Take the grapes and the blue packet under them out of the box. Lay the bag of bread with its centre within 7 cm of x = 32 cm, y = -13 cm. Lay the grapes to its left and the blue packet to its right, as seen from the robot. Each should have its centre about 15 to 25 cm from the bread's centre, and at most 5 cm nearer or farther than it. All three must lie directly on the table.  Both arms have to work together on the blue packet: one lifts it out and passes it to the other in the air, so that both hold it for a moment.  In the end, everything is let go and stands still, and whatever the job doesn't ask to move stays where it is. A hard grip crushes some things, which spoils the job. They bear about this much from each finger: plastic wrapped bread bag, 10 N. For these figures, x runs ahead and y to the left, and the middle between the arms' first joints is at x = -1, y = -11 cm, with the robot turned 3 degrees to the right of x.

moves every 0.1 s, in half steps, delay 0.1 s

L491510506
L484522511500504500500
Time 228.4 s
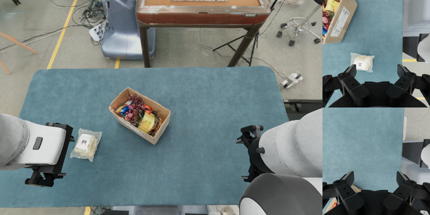C567 R558616260501600502497502400085e556532141 L436618262502600498496498400085e429532146

L460552527500508500500
L437582544500514500500
L416610553500518502500
L407628559498520502500
L403634561498520502500
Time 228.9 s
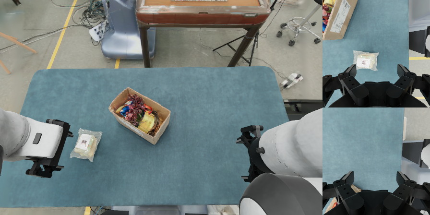C567 R558616260501600502497502400085e556532141 L428627268502600499490499400085e429529155

L403636563498522502500
L404634565498522502500
L404632565498522502500
L402628570499522504500
L405624571499522504500
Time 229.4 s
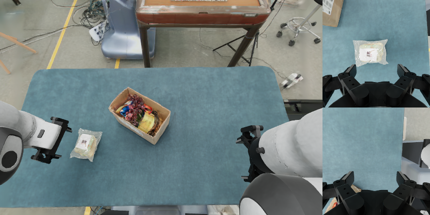C567 R558616260501600502497502400085e556532141 L409652279502600500477501403085e427525183

L414614568498520502500
L423606562498518502500
L436590554498514502500
L445576546498512502500
L459554535498508500500
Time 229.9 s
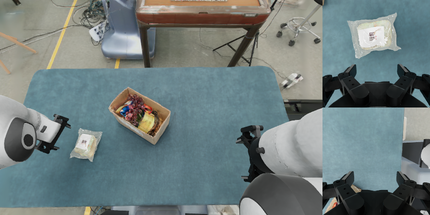C567 R558616260501600502497502400085e556532141 L396669289501600499468499405085e425528207

L468540528500506500500
L481524520
L488514512
L495508507
L497506507
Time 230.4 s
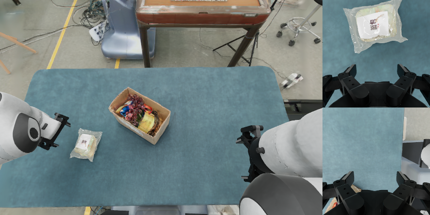C567 R558616260501600502497502400085e556532141 L393674291500600498466498406085e425531215

L497506505
L499506504
L498506502
L498506502
L500504502
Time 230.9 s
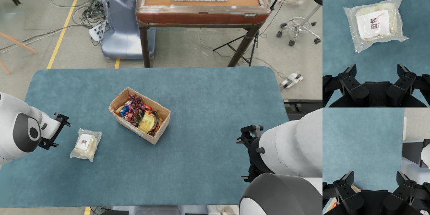C567 R558616260501600502497502400085e556532141 L392674292501600499465499406085e425531215

hold
hold
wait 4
L498516500
L498532500
L494566503
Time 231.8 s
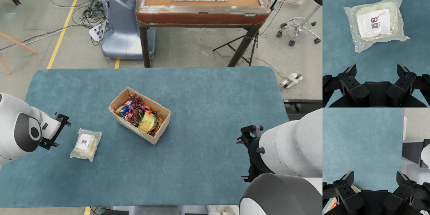C567 R558616260501600502497502400085e556532141 L392675292501600499465500406085e425532217

L492592503
L508590499
L523578494
L545548490
L558522486
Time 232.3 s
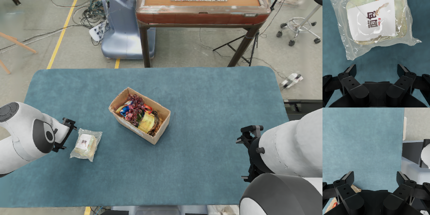C567 R558616261501600502497502400085e556532141 L394688291501600499465499406085e424537226

L575504477
L587496465
L611492452
L626486442
L637482436
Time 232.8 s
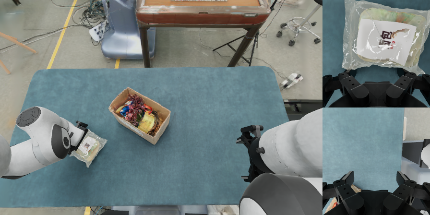C567 R558616261501600502497502400085e556532141 L410693288501600498464499407085e429538227

L639480433
L639480433
L636480432
L634480432
L632482432
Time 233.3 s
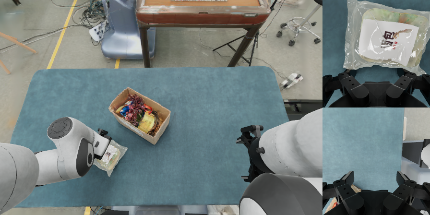C567 R558616261501600502497502400085e556532141 L433692279501600498464499407085e438535222

L631482435
L629484435
L627484435
L627484435
L621484438
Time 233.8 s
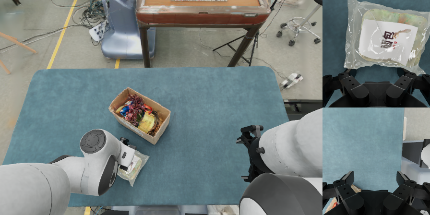C567 R558616261501600502497502400085e556532141 L461692269501600498464499407085e447533216

L616486441
L597486449
L580488456
L556488470
L539488479
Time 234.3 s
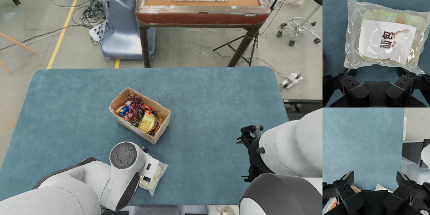C567 R558616261501600502497502400085e556532141 L479691261501600498464499407085e453533212

L520488488
L511488492
L505490493
L503490493
L503490493
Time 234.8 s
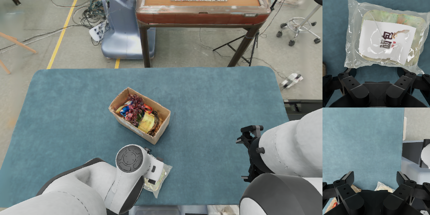C567 R558616261501600502497502400085e556532141 L482691259501600499465499406085e454533211

L503490493
L503490493
L501492494
L497494494
L493496495
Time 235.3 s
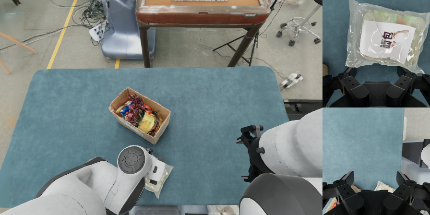C567 R558616261501600502497502400085e556532141 L484690259501600500465500406085e454532211

L493498495
L493500495
L497500496
hold
hold
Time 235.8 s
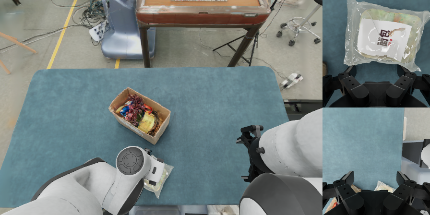C567 R558616261501600502497502400085e556532141 L483690259501600499465499406085e453532209

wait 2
L487490506
L473482511
L463450521
L458422526
L465376532
L476340535
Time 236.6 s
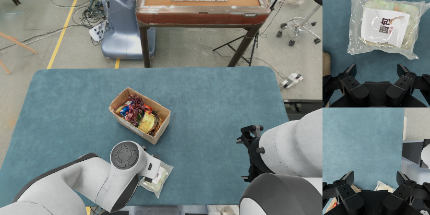C567 R558616261501600502497502400085e556532141 L478684261499600498465498406085e447529205

L483318540
L486308547
L487328565504492497500
L488354581504484497500
L489400587502458500500
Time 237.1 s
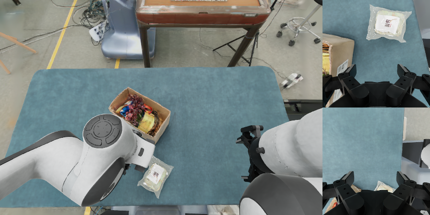C567 R558616261501600502497502400085e556532141 L475653270501600499466499406085e429524186

L493440587500432502500
L497472588498416502500
L501490589496408503500
L507504598496404501500
L512512603496402501500
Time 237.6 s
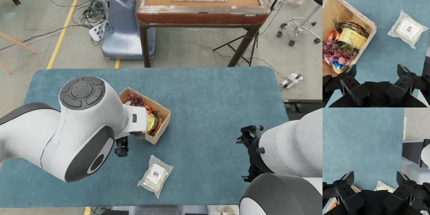C567 R558616261501600502497502400085e556532141 L472640283501600501511501401085e428524185

L515520611496400499500
L518524613496400499500
L518526617496400499500
L518526617496400499500
L518524613495406497500
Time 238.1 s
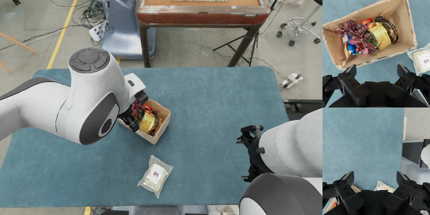C567 R558616261501600502497502400085e556532141 L471640302500600502573502431085e437526199

L519524608495412497500
L516524595495426497500
L516524582495436497500
L515524564497454496500
L515522550497466496500
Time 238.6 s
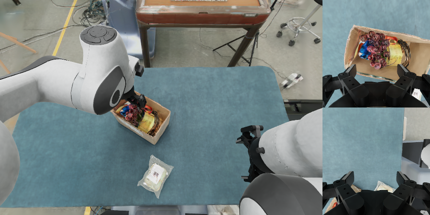C567 R558616261501600502497502400085e556532141 L471641316499600502596502471085e442530210

L514520536497480494500
L515518526497488494500
L514516520497494494500
L513516516497496494500
L515516514497498496500
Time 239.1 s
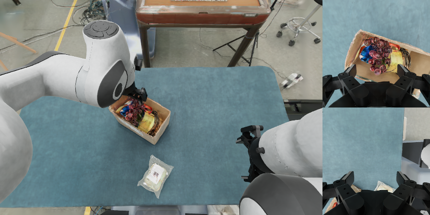C567 R558616261501600502497502400085e556532141 L471642319499600502598502479085e443531213

L515516514
L513516514
L510512510
L507506507
L502502502
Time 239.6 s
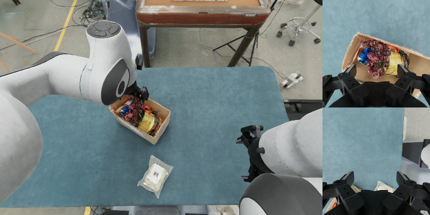C567 R558616261501600502497502400085e556532141 L473644321500600501598500481085e445532215

L500496500
L499496496
L499496496
L499496496
L499496496
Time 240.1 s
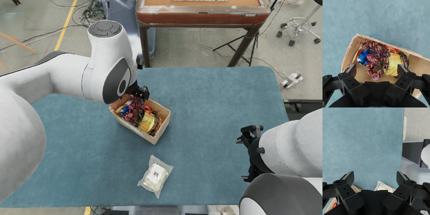C567 R558616261501600502497502400085e556532141 L473644321500600501598500480085e445533216

L499496496
L499496496
L499496496
L499496496
L499498496
L499500496
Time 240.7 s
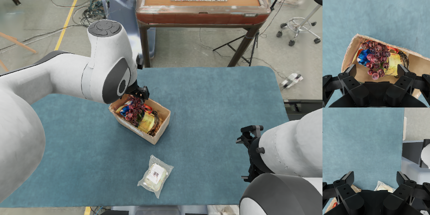C567 R558616261501600502497502400085e556532141 L473644321500600501598500480085e445532216

L499500496
L499502496
L499502496
L499518494
L498532490500504498500
L498558490500508498500
L499578492502510500500
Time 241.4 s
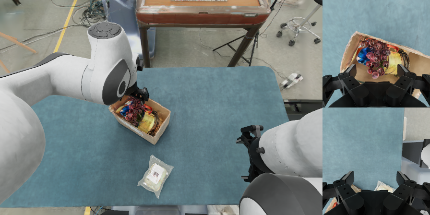C567 R558616261501600502497502400085e556532141 L473645320500600499598500479085e445533216

L500590500504508499500
L501594506
L502590512
L503582516
L503566518
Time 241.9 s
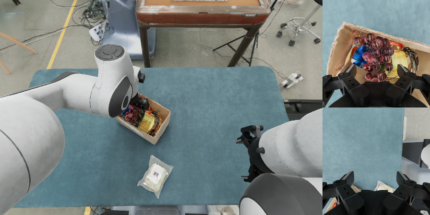C567 R558616261501600502497502400085e556532141 L472660317501600499597499475085e447535220

L503550518
L503534518
L503520518
L503514516
L503512516
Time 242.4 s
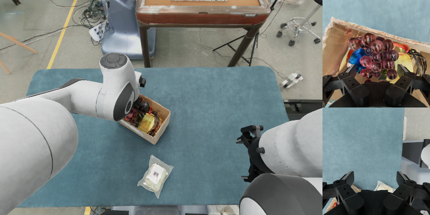C567 R558616261501600502497502400085e556532141 L472665317501600499597499475085e448537223

L503512516
L503512516
L502512514
L502510510
L501506508
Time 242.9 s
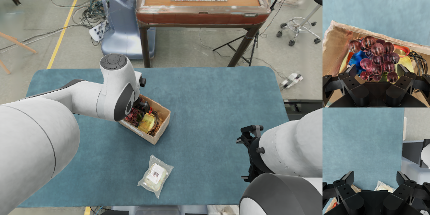C567 R558616261501600502497502400085e556532141 L473666318501600501597499475085e449537223

L501502506
L501498506
L501496504
L500496502
hold
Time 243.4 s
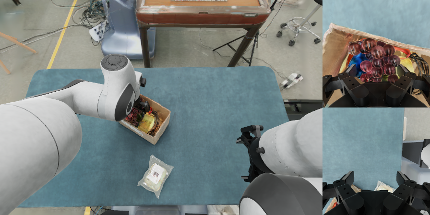C567 R558616261501600502497502400085e556532141 L473667319501600501597499475085e449538224

hold
hold
hold
L500502498498500500460
L500502498498500500460
L500502498498500500460
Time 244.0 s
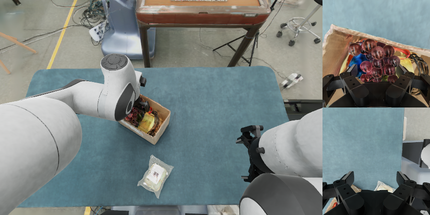C567 R558616261501600502497502400085e556532141 L473667319501600501597499475071e449538224

L500502498498500500460
L500500498498500500464
L502500500500500500473
L502500502500500500482
L502498502500500500484
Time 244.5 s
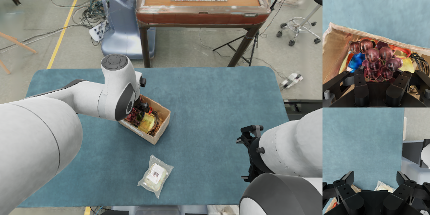C567 R558616261501600502497502400085e556532141 L473667319501600500597499475041e449538224

L500482500500500500484
L500466500500500500484
L500440500
L498418498
L495386497
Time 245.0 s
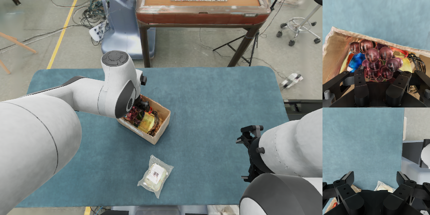C567 R558616261501600502497502400085e556532141 L473664319501600499597499475041e448537223

L493366495
L491368495
L487380494505498503490
L484414491503498506490
L482444489503496506490
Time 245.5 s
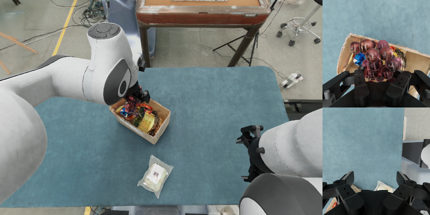C567 R558616261501600502497502400085e556532141 L475643320504600499596496473041e445532216

L482472491501496508490
L482488491501496508490
L483494493501496508490
L485494495501496508490
L485494495501496506490
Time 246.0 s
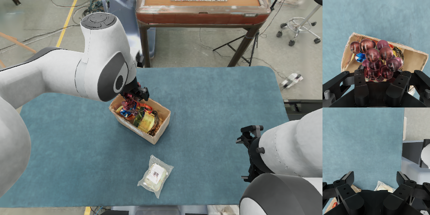C567 R558616261501600502497502400085e556532141 L475639319503600499596497473041e443531213

L485494495503496506490
L487494496503496506490
L493494495
L497494492
L501498492
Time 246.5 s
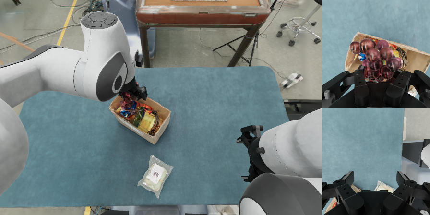C567 R558616261501600502497502400085e556532141 L473638320500600501597500475041e443531213

L501500492
L499502494
L499502496
hold
hold
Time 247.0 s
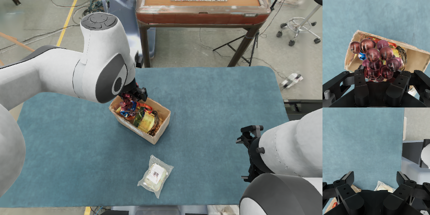C567 R558616261501600502497502400085e556532141 L473638319500600500597500475041e443530212

hold
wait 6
L494502487
L487504470
L470506422
L455506382
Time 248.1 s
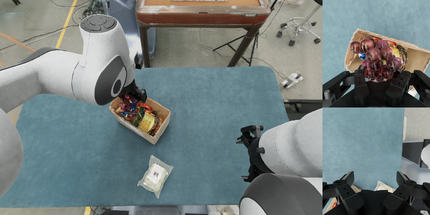C567 R558616261501600502497502400085e556532141 L472639316500600500597500475041e441529208

L441504346
L433502323
L429504311
L428508309
L429522315503498495490
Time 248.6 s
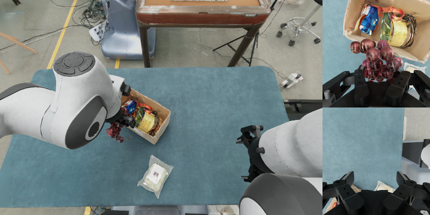C567 R558616261501600502497502400085e556532141 L462641291499600499597501474041e432525191

L431536323505498495490
L439562346506498497490
L446582367506498497490
L461606401506498499490
L470624430
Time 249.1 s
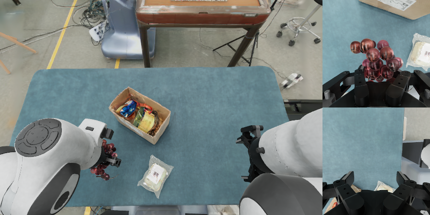C567 R558616261501600502497502400085e556532141 L450654260501600499597499474041e422526170

L476630455
L479632473
L480618487
L480610489495498505490
L481602483492498503490
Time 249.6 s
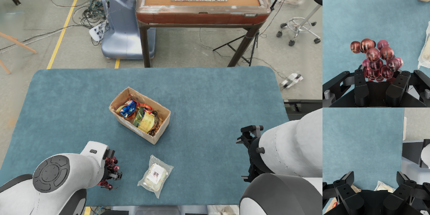C567 R558616261501600502497502400085e556532141 L449672254502600504597499475041e426524180

L483592483492500503490
L485576484492500503490
L486562490492500503490
L487542496494500503490
L488528502
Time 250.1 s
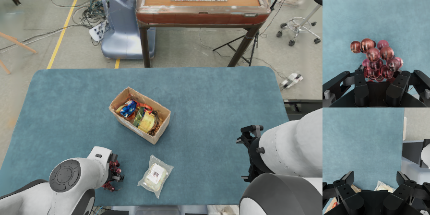C567 R558616261501600502497502400085e556532141 L448685252502600502597499475041e434526198

L491518508498500502540
L492512512498500500540
L493512509498500500540
L495510509498502502534
L497510509498502502525
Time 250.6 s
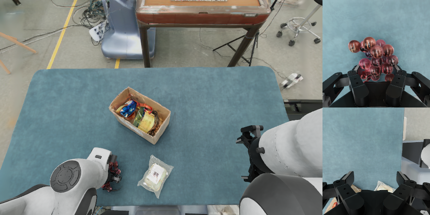C567 R558616261501600502497502400085e556532141 L447686251501600502597499476069e436527202

L498510511498502502516
L498508511498500502507
L497504509
L499502506
hold
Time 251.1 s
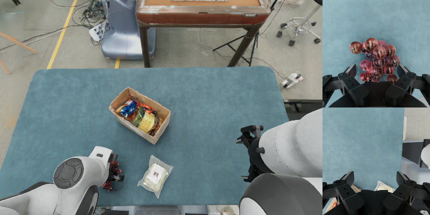C567 R558616261501600502497502400085e556532141 L447688252500600501597500475085e437527204

hold
hold
L499498496
L499498496
L499498496
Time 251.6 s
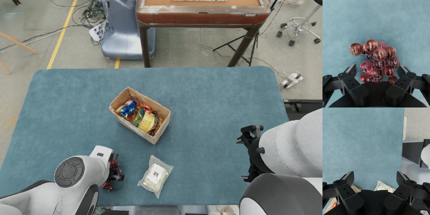C567 R558616261501600502497502400085e556532141 L447688253500600501597500474085e437527204

L501498496
L501498496
L501498496
L502480498
L500462500
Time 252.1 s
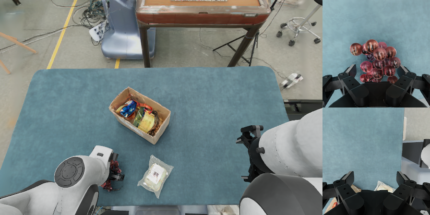C567 R558616261501600502497502400085e556532141 L447688253500600501597500475085e437527203

L500422500
L498388502
L502352522
L505328540505498495500
L511316561507498495500
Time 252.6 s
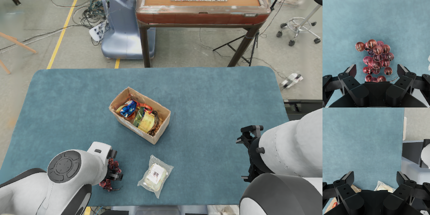C567 R558616261501600502497502400085e556532141 L447675254499600498597501474085e428525187

L513314575506498497500
L521334596504502499472
L532356612502504500472
L546400634506524509476
L555436653507544519486
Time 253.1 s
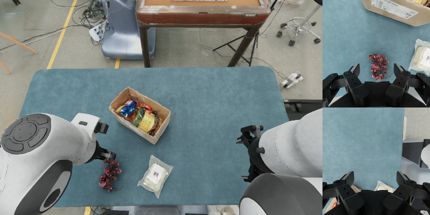C567 R558616261501600502497502400085e556532141 L449644270499600504597502475067e419526169

L560476668507556529495
L560506680508560535500
L559524687508560535500
L557536689508560533500
L546560662506550525500
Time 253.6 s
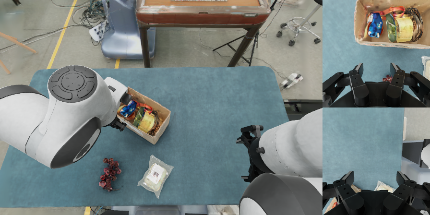C567 R558616261501600502497502400085e556532141 L459637301484597517580523445057e431525190

L536580636505540519500
L522604592502526512500
L511618561499516506500
L503612540498510502500
L497600531
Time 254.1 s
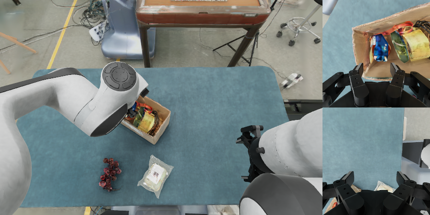C567 R558616261501600502497502400085e556532141 L463651316479595521569530434057e442529209

L499572527
L500552522
L503528520
L505516517
L505508517
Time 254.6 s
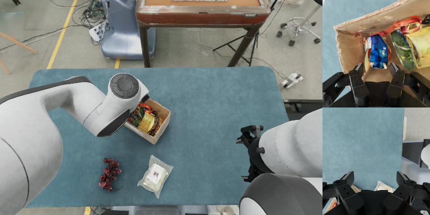C567 R558616261501600502497502400085e556532141 L462663317478595521568530433057e445533217

L505506515
L504506513
L504508513
L502508512
L501508508
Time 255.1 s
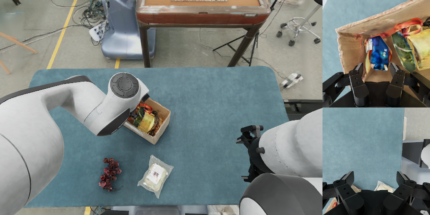C567 R558616261501600502497502400085e556532141 L462663319479595522568531433057e445534218

L503506504
L504502501
L504498499
L502496500
L500498498
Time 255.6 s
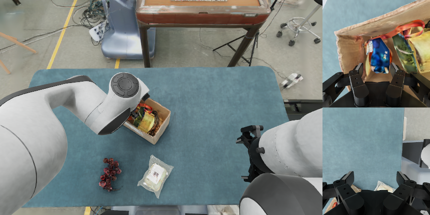C567 R558616261501600502497502400085e556532141 L462664320479595522568530433057e446534219

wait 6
L499508494
L497518494500504500500
L497528494
L497538494
L496540499
L494538501
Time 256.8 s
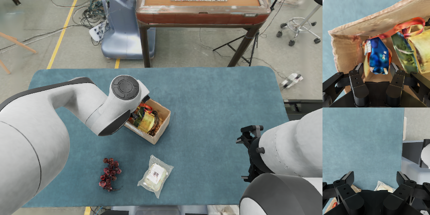C567 R558616261501600502497502400085e556532141 L462668319479595522566530431057e446535221

L496534503
L496532503
L497528505
L497524505
L497518505
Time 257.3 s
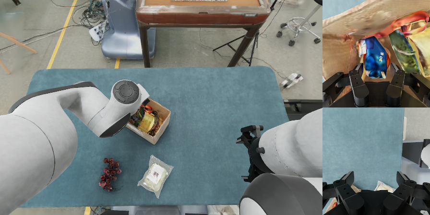C567 R558616261501600502497502400085e556532141 L462672319480595522565530430057e447537223

L497510507
L497506507
L497504507
L497504507
L497504507
L499504504
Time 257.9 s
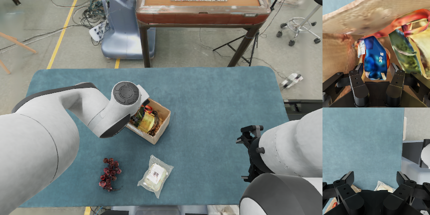C567 R558616261501600502497502400085e556532141 L462673319480595522566530431057e448538224

L499506504
L498504502
L498504502
L498504500
L498504500
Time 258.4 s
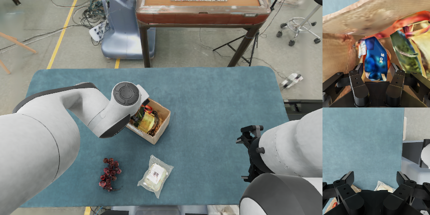C567 R558616261501600502497502400085e556532141 L462674319480595523566530432057e448538224

L498504500
L498504500
L498504500
L498504500
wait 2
L498506500498500500469
L498510500498500500469
L500508500498500500473
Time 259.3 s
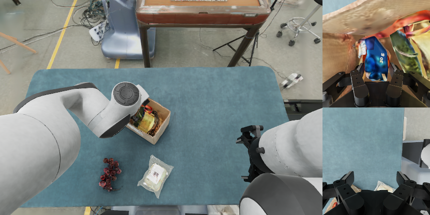C567 R558616261501600502497502400085e556532141 L462674319480595523566530432049e448538224

L498506500498500500480
L498506500498500500480
L498506500498500500480
L500492500
L502480498
L503460495
L507440493
R493502507499500506500 L513406483
R486504515500500512500 L522376474
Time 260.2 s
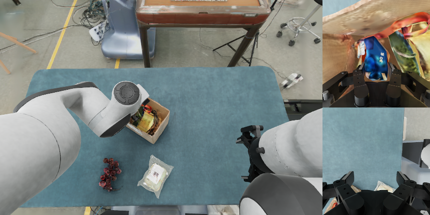C567 R558616261501600502497502400085e556532142 L462672320479595523566531432046e447537222

R467510534501498526500 L532346460
R450514553501496538500 L540328448
R439518569500496549500 L557334433498510498490
R437520580499494551500 L570348423495520497490
R435522584499494553500 L593388407495542497490
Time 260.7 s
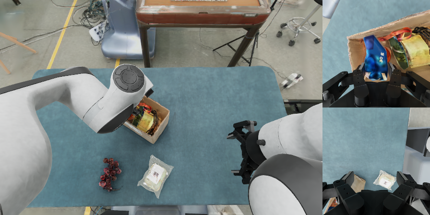C567 R551617265482598502497501400085e559530147 L467650318478594524566533432046e444531211

R436522586499494553500 L608424396493560497490
R436522588499494553500 L618454386494572499490
R436522588501496551500 L622468383494576499490
R438522590501496551500 L615472393495574497490
R438522590503496550500 L605470403495570497490
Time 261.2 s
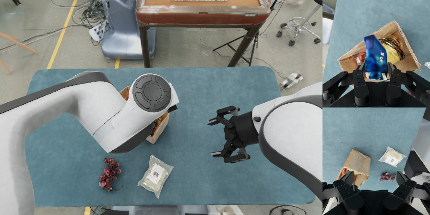C567 R537621279446584500499499400085e563525167 L491640304488595530532532411046e441526199

R443524583502496546500 L583470417497560496490
R446524572500494545500 L569470427497552496490
R451524557500494536500 L546472439497538496490
R455524546501494528500 L530474450497528496490
R454528536501494518500 L513476459499518496490
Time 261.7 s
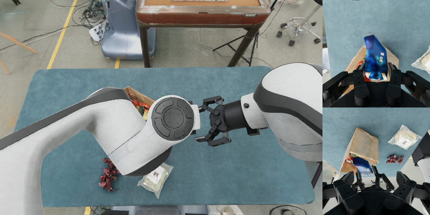C567 R527626289426568500499500400085e562525184 L504639296497595531506531405046e441526196

R450530527500494510500 L506478464499512496490
R447532519501496506500 L500478467499508496490
R446536514 L500478467499508496490
R447540513 L501476469499508496490
R449544513 L501476469499506496490
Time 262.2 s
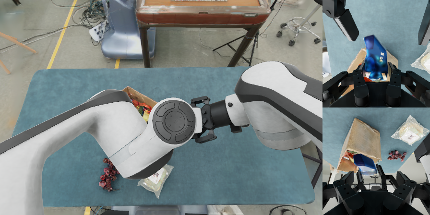C567 R518631291423564498502498400085e559526192 L505639295498595531503531405046e441526195

R459540511 L499476472
R469534507 L497480480
R483524507 L496486490
R491516508 L496492499
R497510507 L496500503
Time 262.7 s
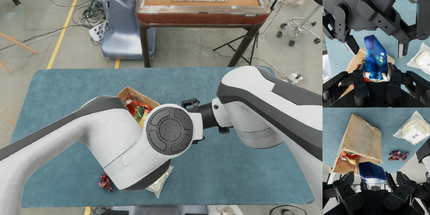C567 R513636292423564497502498400085e557526196 L505636291501595531501531405046e438525191

R497508507 L499504504
R497506507 L501506504
R497506507 L503504504
R497506505 L503504504
R496506501 L503504504
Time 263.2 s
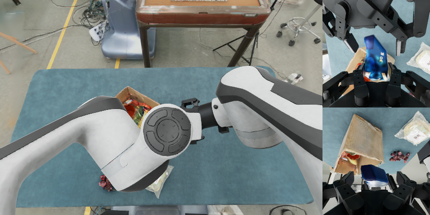C567 R513636293423564498502499400085e557526196 L505636291501595531502531405046e438525191

R498506498 L503504506
L503504506
L503502506
L503500506
L503498506
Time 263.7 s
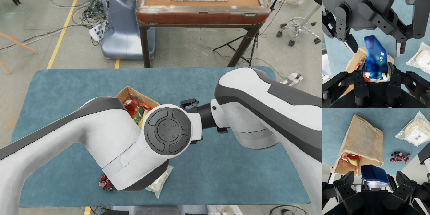C567 R512637293424564499502500400085e556526197 L505636291500595530502530405046e438525191

L503496506
L503498504
hold
hold
hold
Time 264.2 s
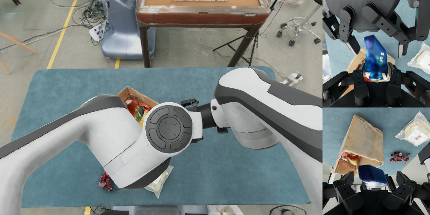C567 R512637293424564499502500400085e556526197 L505636292500595531502531405046e439525192

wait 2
R500498500500500500460
R498500500500500500460
R498500500500500500460
R498500500500500500460
R498500500500500500460
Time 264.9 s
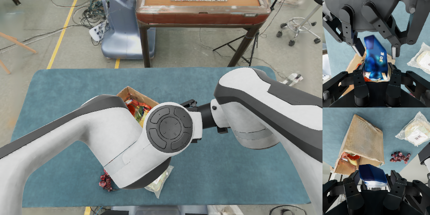C567 R512637293424564499501500400053e556526197 L505636292500595531502531405045e439525192

R498500500500500500468
R498500498500498500477
R498500498500500500478
R498500498500500500478
L500496500500500500535
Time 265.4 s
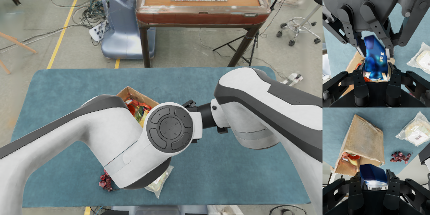C567 R512637293424564499501500400044e556526197 L505636291500595530502530405045e439525192

L500496500500500500535
L500496500500500500534
L500498498500500500525
L497500496498500500516
L497500494498500500507
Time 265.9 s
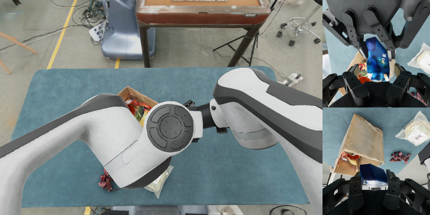C567 R512637293424564499502500400043e556526197 L505636292500595531502531405077e439525192

R512504490 L485492495
R523510480 L473484497
R552524450 L446468495
R578534425 L420456496
R603540401 L394452484494504499500
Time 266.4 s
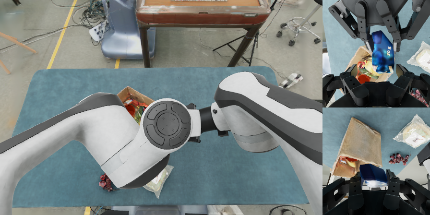C567 R515641290424565499501499400043e557526196 L502634292499595530503530405080e437525190

R614542385 L379452470486504498500
R615544377 L368456454475504498500
R610544373 L366460442469504497500
R600552377 L374468441469504495500
R594560384 L387472445471504495500
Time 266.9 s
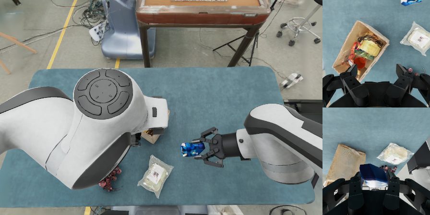C567 R535652271424565500500499400043e562525191 L481625288498599516503517401080e427524180

R575580404 L406480451475506496500
R559598421 L424486458479506496500
R539616446 L448492470485504496500
R523628470 L464494480489504496500
R515622483496494499490 L480498489493504497500
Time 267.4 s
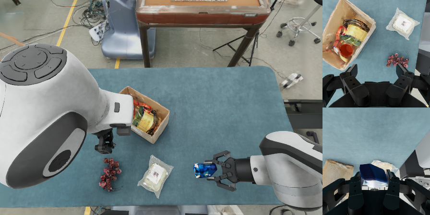C567 R546667254423564502499502400043e564527196 L465621281500600501503501400080e421525174

R511612494496494499490 L489498494
R511596504496494499490 L494500499
R510582512 L496498501
R511562514 L496498501
R511548514 L496498501
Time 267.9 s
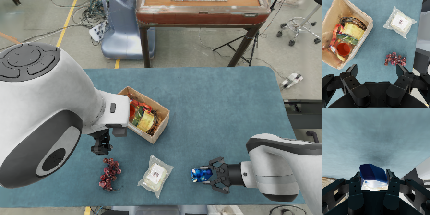C567 R547684251424565499501500400043e561534216 L463621280500600499502499400080e420525173

R509530515 L494498501
R509518515 L496498501
R504510513503500504532
R502506514503500504532
R502506512501500504532
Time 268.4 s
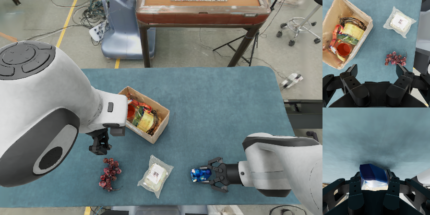C567 R548689251424566498502499400048e561537222 L463621280501600499501499400080e420525173

R502506512501500504523
R504506510501500504514
R504506511501500504505
R514494512
R522482510
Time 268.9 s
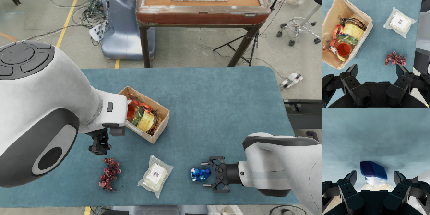C567 R548689252424566499501500400075e561537221 L463621280501600499501499400080e420525173

R538460506
R549438502
R557406502
R560380504
R551366503
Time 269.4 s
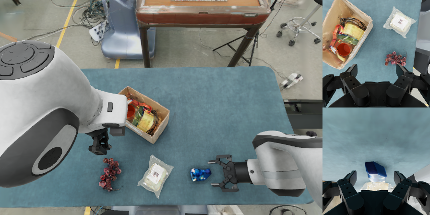C567 R556684253425566498503500400075e564536218 L463621280501600499501499400080e420525173

R543362501
R532378498
R523394494
R512420490
R506442487
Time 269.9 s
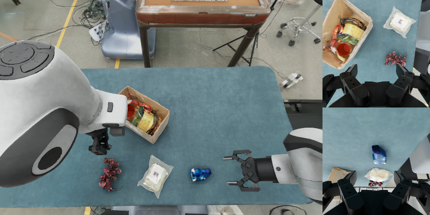C567 R566664255424565500502502400075e568528200 L463621280501600499501499400080e420525173

R499462484
R495474483
R495482483
R495484481
R495484483
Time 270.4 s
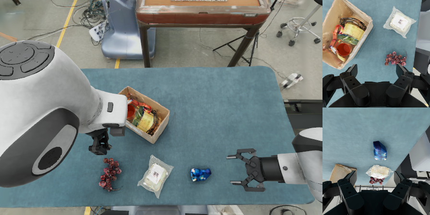C567 R566661255424565500501502400075e568527195 L463621280501600499501499400080e420525173

R495484483
R496484487
R496488490
R497492494
R498496498
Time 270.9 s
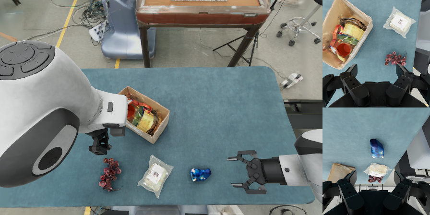C567 R566660253423564499501500400075e568526193 L463621280501600499501499400080e420525173

hold
hold
hold
hold
hold
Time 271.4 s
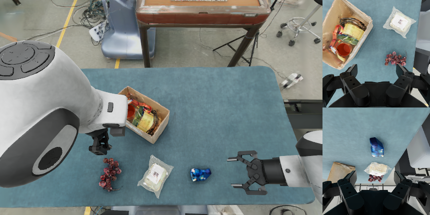C567 R566659253423564499501500400075e569526191 L463621280501600499501499400080e420525173

hold
hold
hold
hold
hold
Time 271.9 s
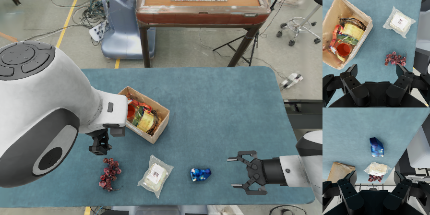C567 R566659253423564499501500400075e569526191 L463621280501600499501499400080e420525173

hold
hold
hold
hold
hold
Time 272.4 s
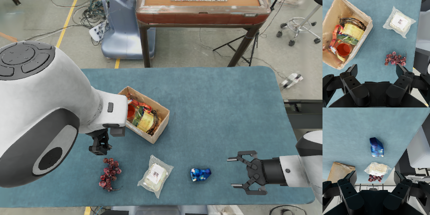C567 R566659253423564499501500400075e569526191 L463621280501600499501499400080e420525173

done
